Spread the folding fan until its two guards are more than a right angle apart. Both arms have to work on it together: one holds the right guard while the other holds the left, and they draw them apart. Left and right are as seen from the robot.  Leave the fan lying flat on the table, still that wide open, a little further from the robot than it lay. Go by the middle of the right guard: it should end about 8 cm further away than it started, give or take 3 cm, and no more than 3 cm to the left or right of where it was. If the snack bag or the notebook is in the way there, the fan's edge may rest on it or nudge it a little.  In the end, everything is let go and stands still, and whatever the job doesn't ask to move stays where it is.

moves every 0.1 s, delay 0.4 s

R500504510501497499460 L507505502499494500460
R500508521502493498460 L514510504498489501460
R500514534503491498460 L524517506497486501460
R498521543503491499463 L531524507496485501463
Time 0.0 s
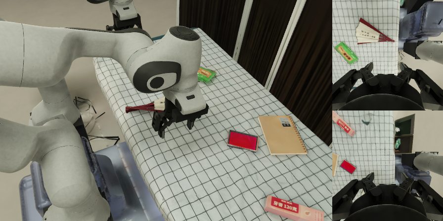C546 R509668384497600498409496459085e404581337 L460667500499600502409500459085e352581450

R498526547503492500473 L536528508496485502473
R498524538502494501482 L531525507497488502482
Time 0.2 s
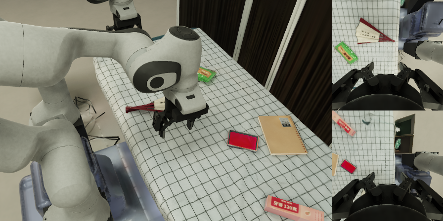C546 R510668385498600498409497459077e404581336 L461667500500600502410500457076e353581450

R499525538502493500492 L531525507496487503492
R500526540503493500500 L532526506496485502500
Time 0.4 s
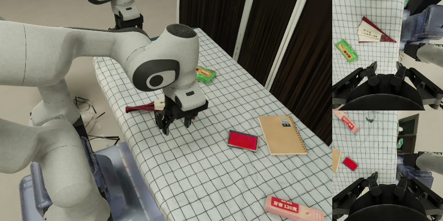C546 R510668388500600499410499456062e405580336 L462668501500600501412501453062e354580451

R499521534503494500500 L527521505496486502500
R499524536503492500500 L528523505496485502500
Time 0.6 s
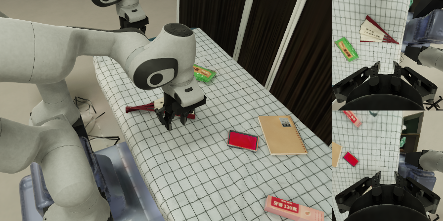C546 R510671396501600501413501451039e408579337 L467672502500600500416500446038e361577454

R499526538503491499500 L530525505496483502500
R499522531503493500500 L525521504497486501500
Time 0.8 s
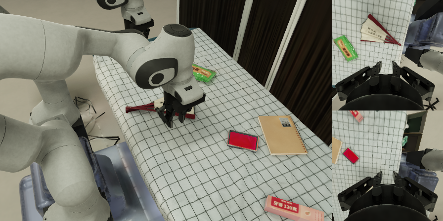C546 R510674401502600502415502448035e411578338 L471675503499600499419499442034e367575456

R499525534503492500500 L527524504496485502500
R499527536503491500500 L529527504496483502500
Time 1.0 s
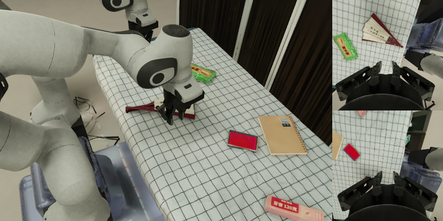C546 R510676406502600503416504445035e414576340 L474678504499600497422498437034e372574458

R500529541504489499500 L531530504495481501500
R500532543504488499500 L533533504495479501500
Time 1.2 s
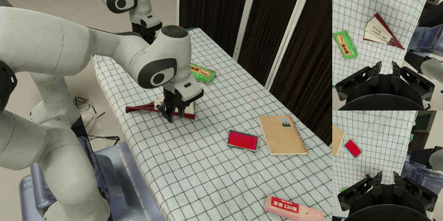C546 R510679411504600505419506442035e417576341 L477680504499600496427496432034e376573460

R500533544504488499500 L532534504495479502500
R501534543504488500500 L531534503495479502500
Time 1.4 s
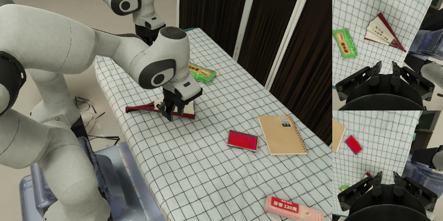C546 R510682415504600506421507439035e420575343 L480683505499600495431495427034e381573462

R502533542504488500500 L530534503495479502500
R502533541504488500500 L529533502495479502500
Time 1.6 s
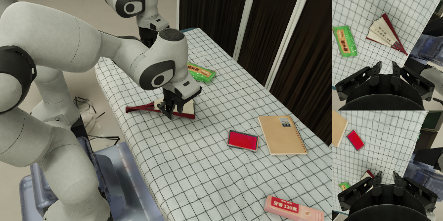C546 R510685421506599508424510435035e424574345 L484687505499600493438494422034e386573464

R503533539504488499500 L528533502495478502500
R502533538504488499500 L527532501495478501500
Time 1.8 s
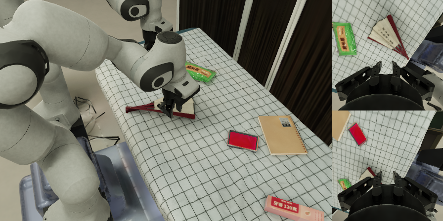C546 R510688425507599510428512432035e427573348 L487690506500600492444493417034e390573466

R502533537504488499500 L526532501495478501500
R502533536504488499500 L524532500494479501500
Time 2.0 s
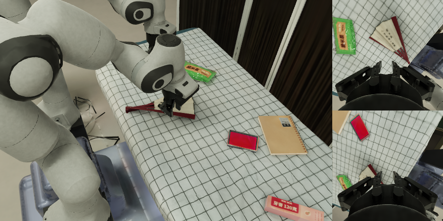C546 R510693432507599513433515427035e433573352 L491695506500599489454490412034e397574469

R502533534504488499500 L523531500494479501500
R502533533504488499500 L522531499495479501500
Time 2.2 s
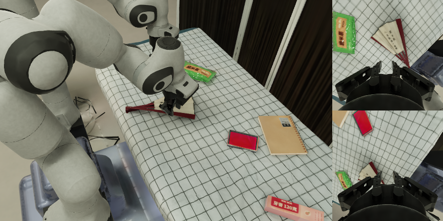C546 R510697437508598516437517424035e437573356 L494699506500599488463489408034e401575472

R502532531504488498500 L521530499495479501500
R502532530504488498500 L520529498495479501500
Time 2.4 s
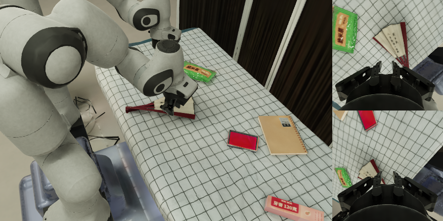C546 R510701441508598518442519421035e441574360 L497703507502599486473487405034e406576474

R502531529504488498500 L520528498495479501500
R502530528504488498500 L519527498495478501500
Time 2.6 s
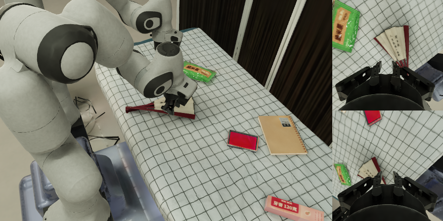C546 R510705445508598520447522418035e445574364 L499707507503599484482484403034e409577476

R503529526504488498500 L518526497495478501500
R503528524504488498500 L517525497495479501500
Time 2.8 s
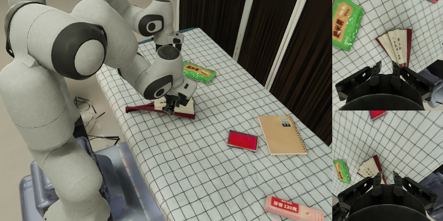C546 R511708449508597523453524415035e449576368 L501710507504598482492483402034e413579477

R504521518503492499500 L514520497496484501500
R504520515503492499500 L513518497497485501500
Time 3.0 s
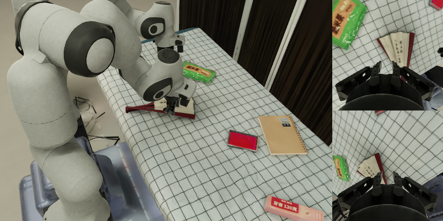C546 R511712453508596525458526413035e452577371 L503714507506598481501481402034e416580479

R504518514503492499500 L512516496497485501500
R503516513503493499500 L511515496497486501500
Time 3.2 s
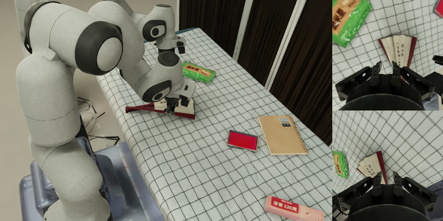C546 R510715456508596527464528411035e455579375 L505717507507598479511479403034e418581480

R503515512503493499500 L511514496497487501500
R503515511503493499500 L510514496497487500500
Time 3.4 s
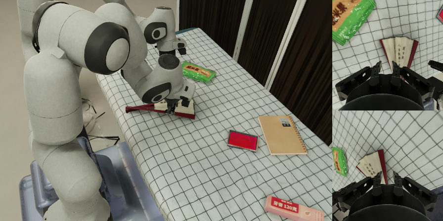C546 R510718458507595529468530410035e458580377 L506719507508597478518477404034e420582481

R502514511503493499500 L510514497497486500500
R502513509503495499500 L509513497497488500500
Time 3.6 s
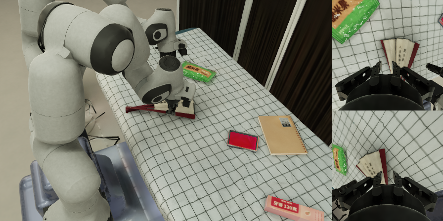C546 R511720460507595530472531409035e460582378 L507720506509597478525476406034e421583482

R502513509504493499500 L508512496497486501500
R502513509504492499500 L508512496496483501500
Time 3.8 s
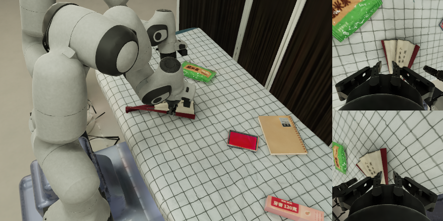C546 R511721461507595532475532409035e462583379 L508722506510597477530475408034e422584482

R502511508503493499500 L508510496497487501500
R502509506502496500500 L507509497498491500500
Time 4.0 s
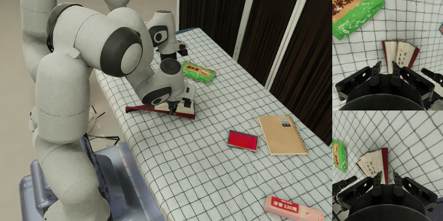C546 R511722462507594533479534408035e464583380 L508723506511597477535474410034e423584482

R501507505 L506508497499495500500
R500505505 L506507497499496500500
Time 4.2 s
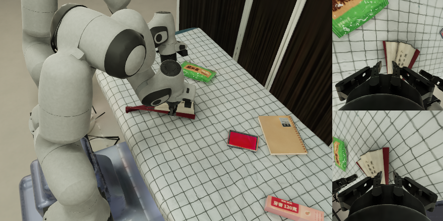C546 R511723462506594534482535408035e466584380 L509724506512596476540473412034e424585483

R500504504 L505506497499497500500
R500504504 L505506497499497500500
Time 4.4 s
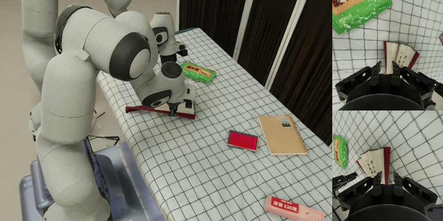C546 R511724463506593535486536408035e468585380 L509724506513596476545473415034e424585483

R501504503 L505506497
R501504502 L503505498
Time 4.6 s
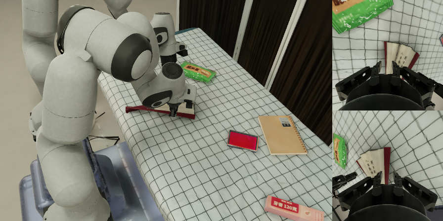C546 R511724463505593536486536408035e469585380 L509724506514596476546472416034e425585483

R501503501 L502503499
hold
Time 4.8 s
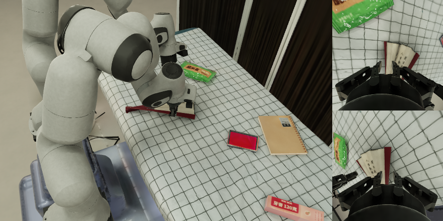C546 R511724464505593536487536408035e469586380 L510725506514596476547472416034e425585483

hold
L500498501
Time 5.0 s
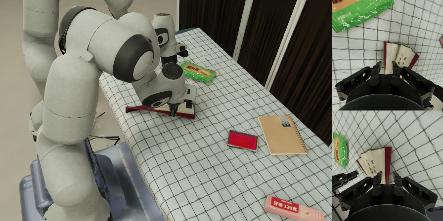C546 R511725464505593536487537408035e470586380 L510726505514596476548472417034e426586483

L499498501
L499498501
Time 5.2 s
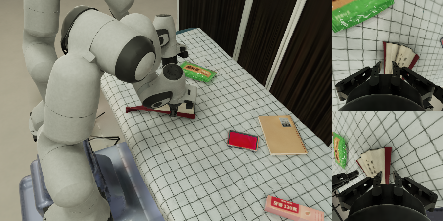C546 R512726464505593537487537408035e471587380 L511726505514596475549472417034e426586483

L498499501
L498499500
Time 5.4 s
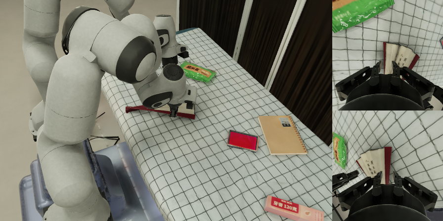C546 R512726464505593537487537408035e471587380 L511726505514596475549472417034e426586483

L498499500
L498499500
L498499500
L498499500
L498499500
L498499500
L498499500
L498499500
L498499500
R499505502 L499506499
R498512505 L500513498
R497517508 L500519497
R497522509 L502523497
R499521509 L503521497
R501520509 L505520497
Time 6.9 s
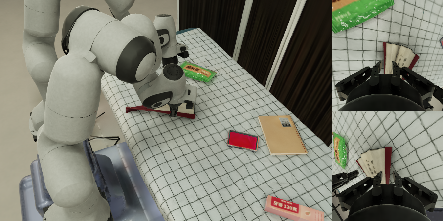C546 R512726464505593537487537408035e471587380 L511726505514596475549472417034e427586483

R503518509 L506518497501501499500
R503515508 L507515498
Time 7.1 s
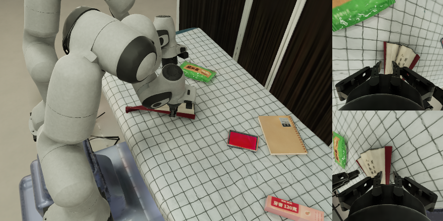C546 R511727465505593537487537408035e471587381 L510728505514596475549472418034e427587484

R503515508 L507514497
R503514508 L507513497
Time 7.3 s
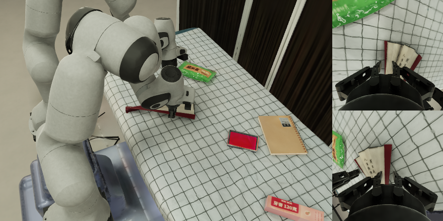C546 R510729465505593537487537408035e472589382 L510730504514596475550472418034e428588484

R503514508 L507513497
R503513508 L508513497
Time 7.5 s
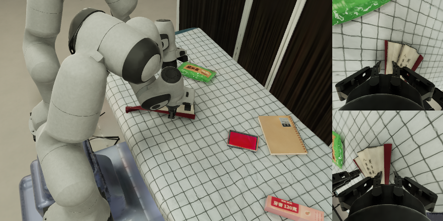C546 R510730466505593537487537408035e473590383 L510732504513596476550472418034e429588484

R503513507 L508512498
R503512507 L508511498
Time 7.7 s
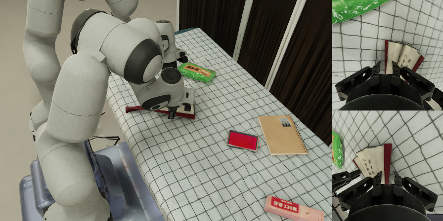C546 R510731466505593537487537408035e474590384 L510733504514596476551472418034e430589485

R503512506 L508511498
R503511506 L509510498
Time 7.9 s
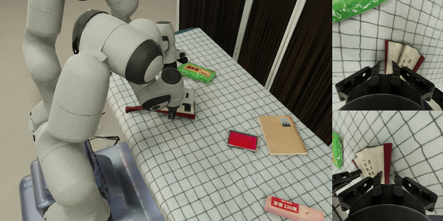C546 R510732467505593537486537408035e475591385 L510734504514596476551472418034e430589485

R502510506 L509509499
R502509505 L509508499
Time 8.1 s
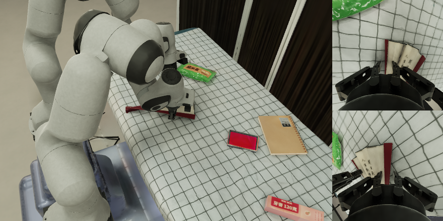C546 R510733467505593537486537408035e475592385 L510735504513596476551473418034e431590485

R502509505 L509508499
R503508504 L509507499
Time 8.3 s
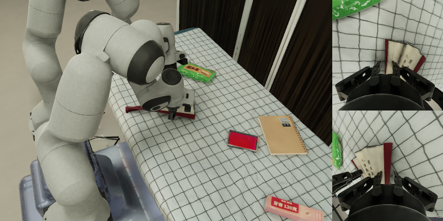C546 R510733467505593537486537408035e475592385 L510735503513596476551473418034e431590485

R503508504 L508507499
R502507504 L506506499
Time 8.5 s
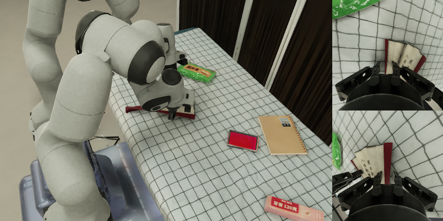C546 R510734468505593537486537408035e476592386 L510735503513596476551473418034e431590485

R500500500 L500500500
R500500500
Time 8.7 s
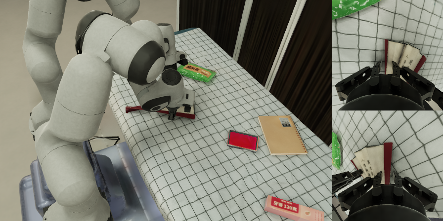C546 R510734468505593537486537408035e476592386 L510735503514596476551472418034e431590485

R500494498
R500494498
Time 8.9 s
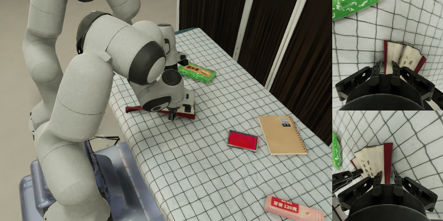C546 R511735468505593537487537408035e476593386 L511736503514596476550472418034e432591485

R500495498 L501501500
R500495498 L501502500
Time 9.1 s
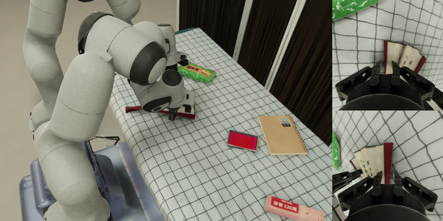C546 R511735468505593537487537408035e477594387 L511736503514596476550472418034e432591485

R500496498 L502502499
R499496498 L503503499
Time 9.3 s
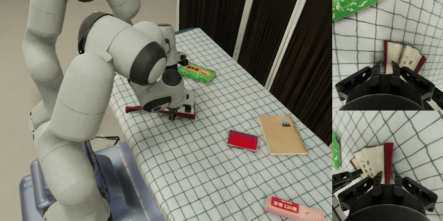C546 R511735468505593537487537408035e477594387 L511736503514596476549472418034e432591485

R499497498 L503503499
R499497498 L503504499
R499497498 L503504499
R499497498 L503504499
R499497498500500500465 L503504499500500500466
R499497498500500500465 L503504499500500500466
R499497498500500500468 L503504499499500500470
R499497498500500500478 L502504499499500500480
R499497498500500500479 L501504499499499501481
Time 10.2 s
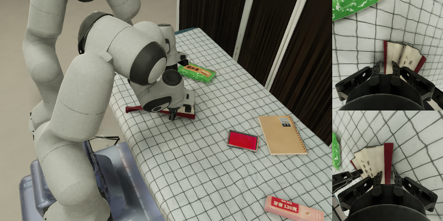C546 R511735468505593537487537408033e477594387 L511736503514596476549472417032e432591485

R499497498500500500479 L501504500500499501481
R499497499500500500479 L500504500500499501481
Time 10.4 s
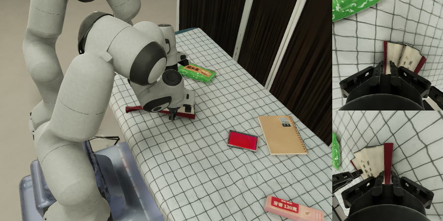C546 R511735468505593537487537408021e477594387 L511736503515596476549472417020e432591486

R499497499 L500504500
R498497499 L500504500
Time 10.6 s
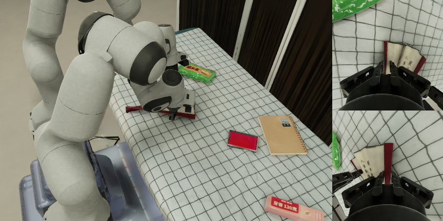C546 R511735468505593537487537408021e477594387 L512736503515596476549472417019e433591486

R498497499 L500504500
R498497499 L500504500
R498497499 L500504500
R498498499 L500504500
R498498500 L500504501
R498498501 L499504501
R498498501 L499504502
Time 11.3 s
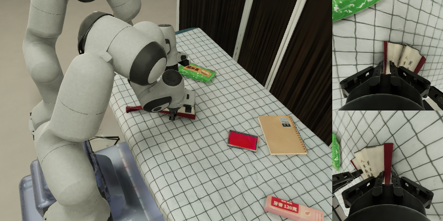C546 R511735468505593537486537408021e477593387 L512736503515596476549472417019e433591486

R498498501 L499504502
R499493500 L499498502
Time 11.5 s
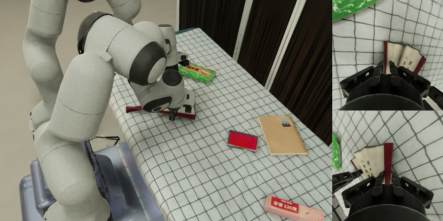C546 R511735468505593537486537408021e476593386 L512736503515596476549472417019e433591486

R500487498 L500493502
R501483499 L499489505500497501490
R502481499 L498485508500495501490
R503483500 L495483514500492500490
R503485500 L493482520500490500490
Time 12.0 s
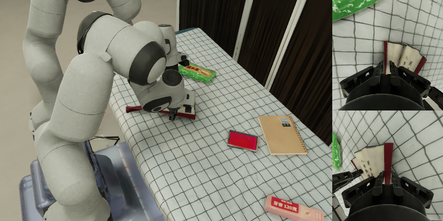C546 R511734468506593537486537408021e476593386 L512736502515596476548472417019e433591486

R504489501500500501490 L489484527500487500490
R504494501 L485486531501484500490
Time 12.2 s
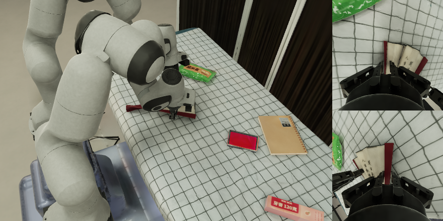C546 R512732468506593537487538408021e475592385 L513735502515596476549471417019e432591485

R504498502499500502490 L483488533501483500490
R505501502 L482489533501483500490
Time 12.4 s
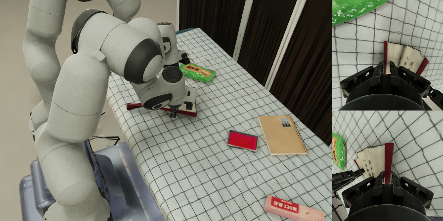C546 R513730468507592538487538409021e474590384 L513734504517596476550471419019e431590485

R506503503498500502490 L482489533502483499490
R508505504 L482488532503483499490
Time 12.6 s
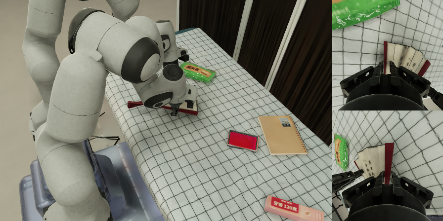C546 R514728468507592538486539409020e473589383 L513732507518595477554470422019e430590486

R509506504 L482487532503482498490
R509507504498500502490 L481487531503482498490
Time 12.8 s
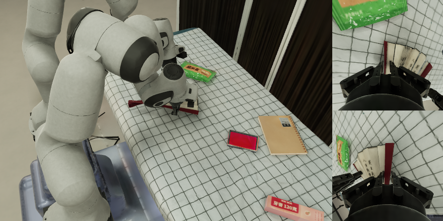C546 R514726468508592538486539409020e472589383 L511732511520595477560470426019e429589486

R510507504 L479486530503482498490
R510508504 L478486529503483499490
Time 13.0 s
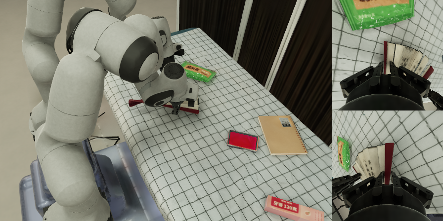C546 R515726469508592538485539409020e472589383 L510732515522595478565469431019e429589487

R511509504 L477486528502483499490
R511510504 L477486527502483499490
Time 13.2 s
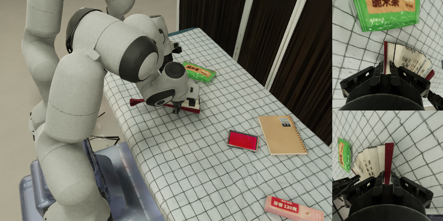C546 R516725469508592538484539409020e472589383 L508731519524595481570469436019e428589488

R512511504498499501490 L476486526502483498490
R512512504 L475486525502483498490
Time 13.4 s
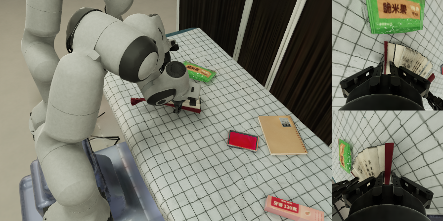C546 R517725469508592538483539410020e472589383 L506731523527595483575469441018e427588488

R513513503 L474486524502483498490
R513515503498500501490 L473486522502483498490
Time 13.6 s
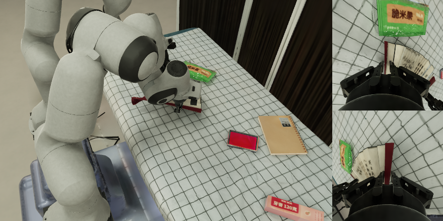C546 R518725470508592538483539410020e472589383 L504731526528595485579468447018e426588489

R514516503 L473485521503483498490
R514516503 L473485520503483498490
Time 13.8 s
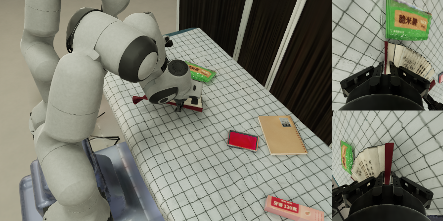C546 R519724471508592539482539410020e472589383 L502730529530595488582468453018e425587489

R515517504497499501490 L473485518502484498490
R516517504497499501490 L473485516502484498490
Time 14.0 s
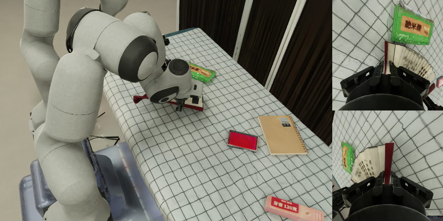C546 R520723471509592539482540410020e472589383 L499730532532594490585467460017e424587489

R516517504497500501490 L473486515502484498490
R516518504 L472487514502484498490
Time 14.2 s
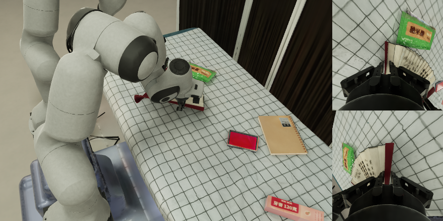C546 R521723471509592539481540410020e472589384 L496730535533594494588467467017e423586489

R516520503 L474490511502486498490
R516522503 L476492509502488498490
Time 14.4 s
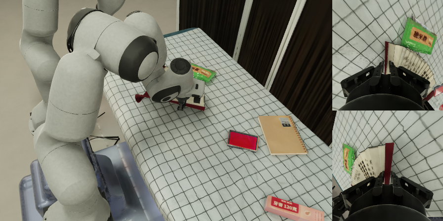C546 R521723472509592539481540410020e472589384 L494730537534594496590466472017e422586489

R515522502 L481491506502492498490
R514523502 L483493506502493498490
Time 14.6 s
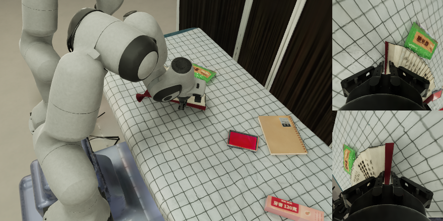C546 R523723473509592538480540410020e472589384 L490729539535594500592466481016e421585489

R514525501 L484494505502494498490
R514526501 L484496505502494499490
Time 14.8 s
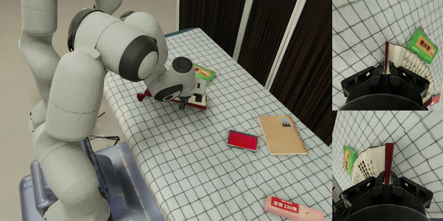C546 R523723473509592538480539410020e472590385 L487730541535594503593465488016e421585490

R514528500 L485498505501495499490
R514530500498500501490 L485500505501495500490
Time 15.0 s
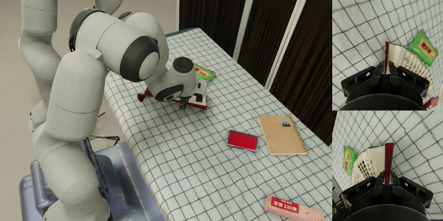C546 R524723473509592538480539410019e473590385 L485730542536593504593464492015e420585490

R514529499 L487500505501497500490
R514529499 L488500506
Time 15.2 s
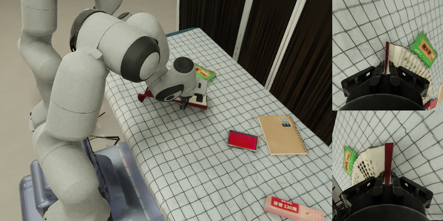C546 R524724474509592538480540410019e473591385 L484730542537593506593464495015e420585490

R514528498 L489500506501498501490
R514527498 L490500506
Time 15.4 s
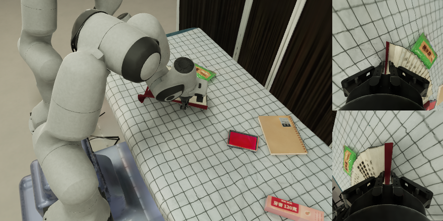C546 R524724474509592539480540410019e473591386 L484730542537593507593463496015e420585490

R514525498 L490500506
R515524498 L491499506
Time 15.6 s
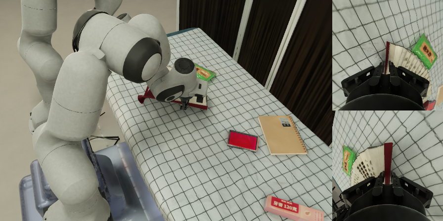C546 R524725474509592538480539410019e474591386 L483731542537592507593463498015e420585491

R515523498 L491499506
R515523497 L491499506
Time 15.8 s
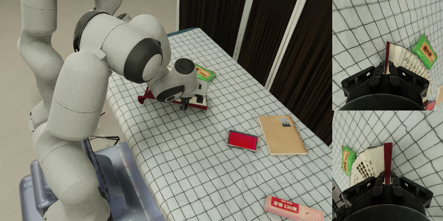C546 R524726474508592538480539410019e474592386 L483731542538592507593462498014e420585491

R514522497 L491499506
R510520497 L492499505
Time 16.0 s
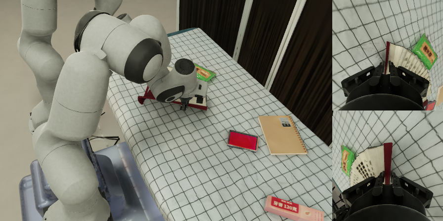C546 R524726474508592538480539410019e475592387 L482731542537592507593463498014e420585491

R505515497 L494499503
R500509498 L496498502
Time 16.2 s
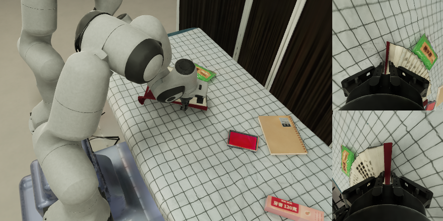C546 R525727475508592538479539410019e475593387 L482731542537592507593463499014e420585491

R497503498 L500497501
R496499499 L503496501
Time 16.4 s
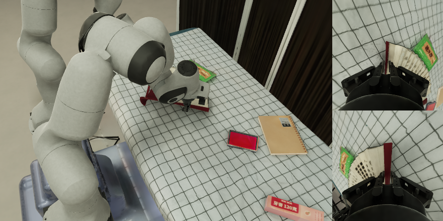C546 R527728475508592538479539410019e476594387 L482731542537593508593463499014e420585491

R496498498 L504495500
R496498498 L504496500
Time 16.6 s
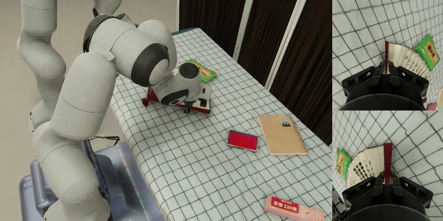C546 R529732474508592537478538410020e478596389 L480732543536593508593464500013e420585491

R496498498 L504496500
R496498498 L504496500
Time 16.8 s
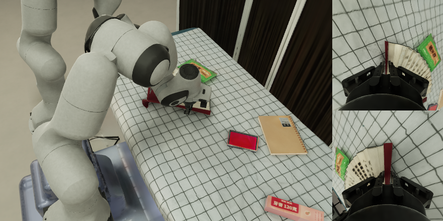C546 R529732474509592537479538410020e479597389 L479732543536593508593464501013e419585491

R497498497 L504496500
R497498497 L504496500
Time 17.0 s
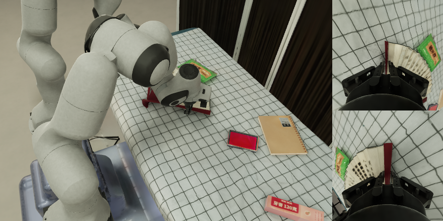C546 R529732474509592537479538410020e479597389 L479732543536593509593464500013e419585491

R497498497 L504496500
R497498497 L503496501
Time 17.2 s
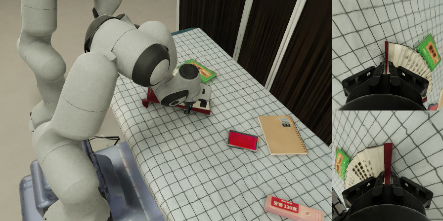C546 R529732474509592537480538410020e479597389 L479732543536593508593464500013e419585491

R497498497 L503497500
R497498497 L502498500
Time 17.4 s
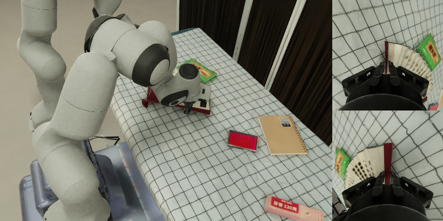C546 R529732475509592537480538410020e479597389 L479732543536593508593464500013e419585491

R498498497
R498499498
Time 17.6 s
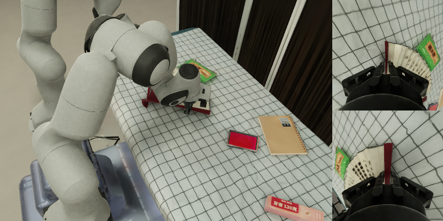C546 R529732475509592537480538410020e479597389 L480731543536593509593464499013e419585491

R498499498
R499499499
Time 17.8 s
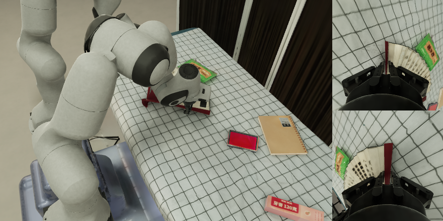C546 R529732474509592537480538410020e479597389 L480731543536593509593464499013e419585491

R499499499499500501517 L499501501500499499517
R499499499499500501517 L499501501500499499517
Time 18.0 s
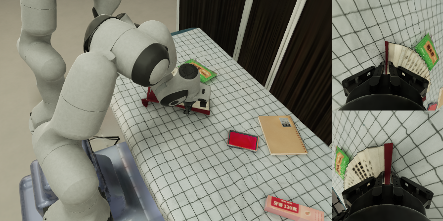C546 R528732474509592537480538410020e478596389 L480730543536593509593464498012e419585491

R499499499499500501517 L499501501500499499517
R500497502501502501510 L499502498499500500508
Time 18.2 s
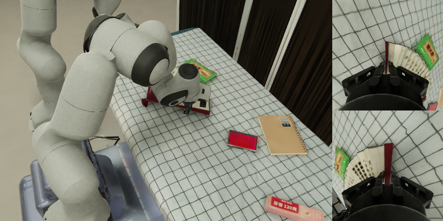C546 R528732474509593537480538410020e478596389 L480730543537593509593463498012e419585491

R502494507 L498505495
R502494508502502500500 L497506494
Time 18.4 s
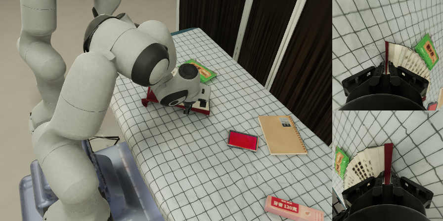C546 R528732474508593537481538409023e478596389 L480730543537593509593463498017e419585491

R501495508 L497506494
R500498507 L498506494
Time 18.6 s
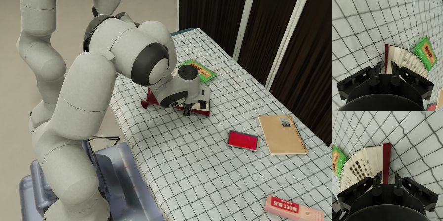C546 R528733472508593535482536409037e478596389 L481729545537592510593463499030e419585491

R500500506 L498505495
R501501504 L500504496
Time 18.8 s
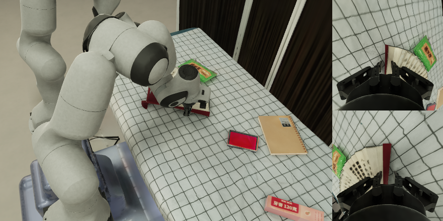C546 R528733472508593535482536409037e478596389 L481729545537592510593462499029e419585491

R502502503 L501503497
R502502502 L501502498
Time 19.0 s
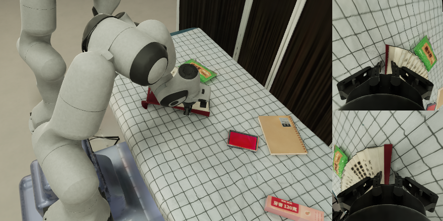C546 R528732472509593536482537409037e478595389 L480729544537592510593463499029e419585491

R501498500 L500496499
R500494498 L498491499
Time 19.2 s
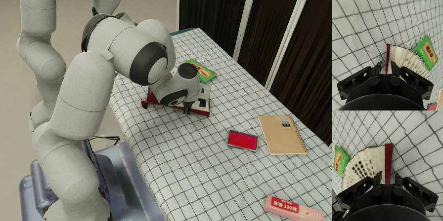C546 R528731473508593536481537409037e477595389 L480730544537593509593463499029e419585491

R500481495 L495478499
R499468492 L492464498
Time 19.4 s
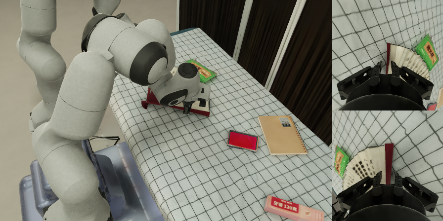C546 R528731473508593536481537409037e477595389 L480730543537593509593463499029e419585491

R498451490 L491447497
R496439488 L491434495
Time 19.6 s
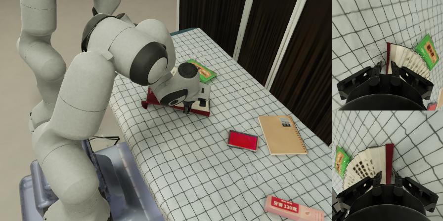C546 R528731474509593537480538409037e477595389 L480731543537593509593463499029e419585491

R494451487 L492445493500498498500
R493469486 L491462491500497498500
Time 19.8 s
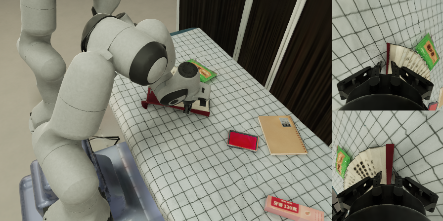C546 R528730474509593537480538410037e477595388 L480730544536593508593464498029e418584490

R492487485 L491480490499497499500
R494500486 L493492492
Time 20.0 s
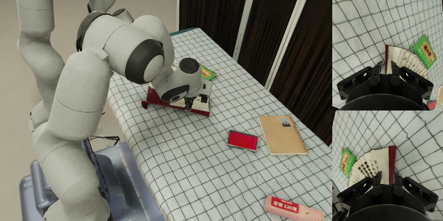C546 R529724474509592538480539410037e474592386 L480724545535593508594465497029e414581487

R495504488 L496496495
R497503489 L498495497
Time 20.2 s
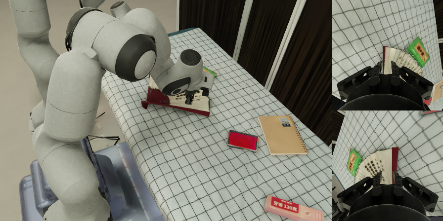C546 R529715475509592538480539410037e470588383 L479716545536593509593464497029e408578482

R498500492 L499494499
R499498495 L499494499
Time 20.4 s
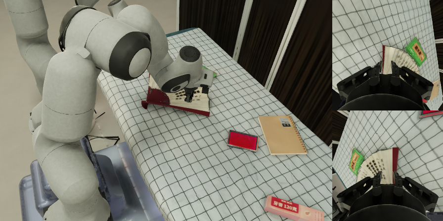C546 R529713474509592538480539410037e468586382 L478714544537592509593463498029e405577480

R500496497 L499495499
R500497499 L499497499
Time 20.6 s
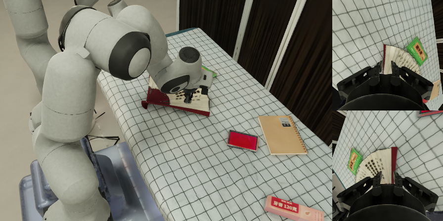C546 R528714473508592537480538410037e468586382 L478714543536593509593464499029e405577480

hold
hold
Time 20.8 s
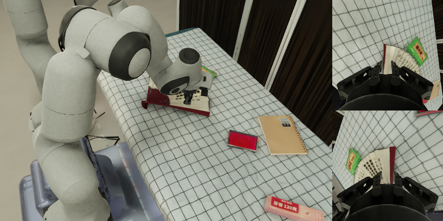C546 R528715472508593537480538410037e468586381 L478713543536593509593464499029e405576479

hold
L501502501
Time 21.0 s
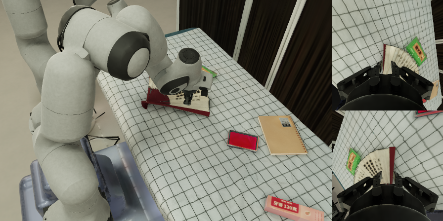C546 R527714471508593537480538410037e468586381 L477712543537593509593463500029e404576479

L501502501
L501502501
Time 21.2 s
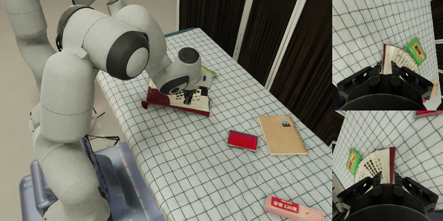C546 R527713471509593537480538410037e468585381 L477712542537593509593463500029e403576478

L501502501
L501502501
L501502501
L501502501
L501502501
L501502501
L501501501
L501501501
L501500502
L501500502
L502500502
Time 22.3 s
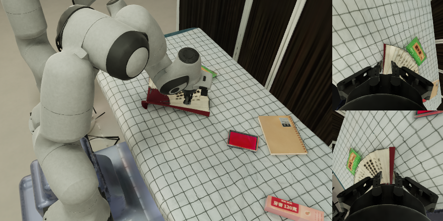C546 R527713471508593537480538410037e467585381 L477712542537593509593463500029e403576478

L502500502
L501500502
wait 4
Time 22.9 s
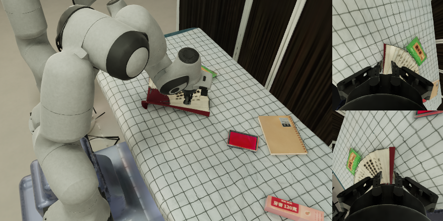C546 R527714471508593537480538410037e468585381 L477712542536593509593463500029e404576479

hold
hold
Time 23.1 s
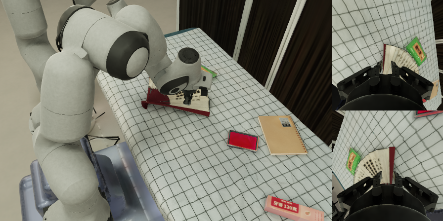C546 R527714471508593537480538409037e468585381 L477712542536593509593463500029e404576479

hold
hold
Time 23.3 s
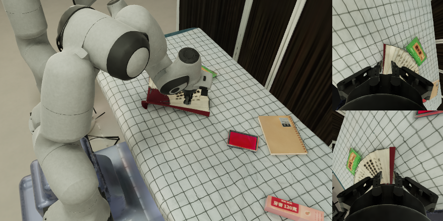C546 R527714471508593537480538410037e468586381 L478712542536593509593463500029e404576479

done
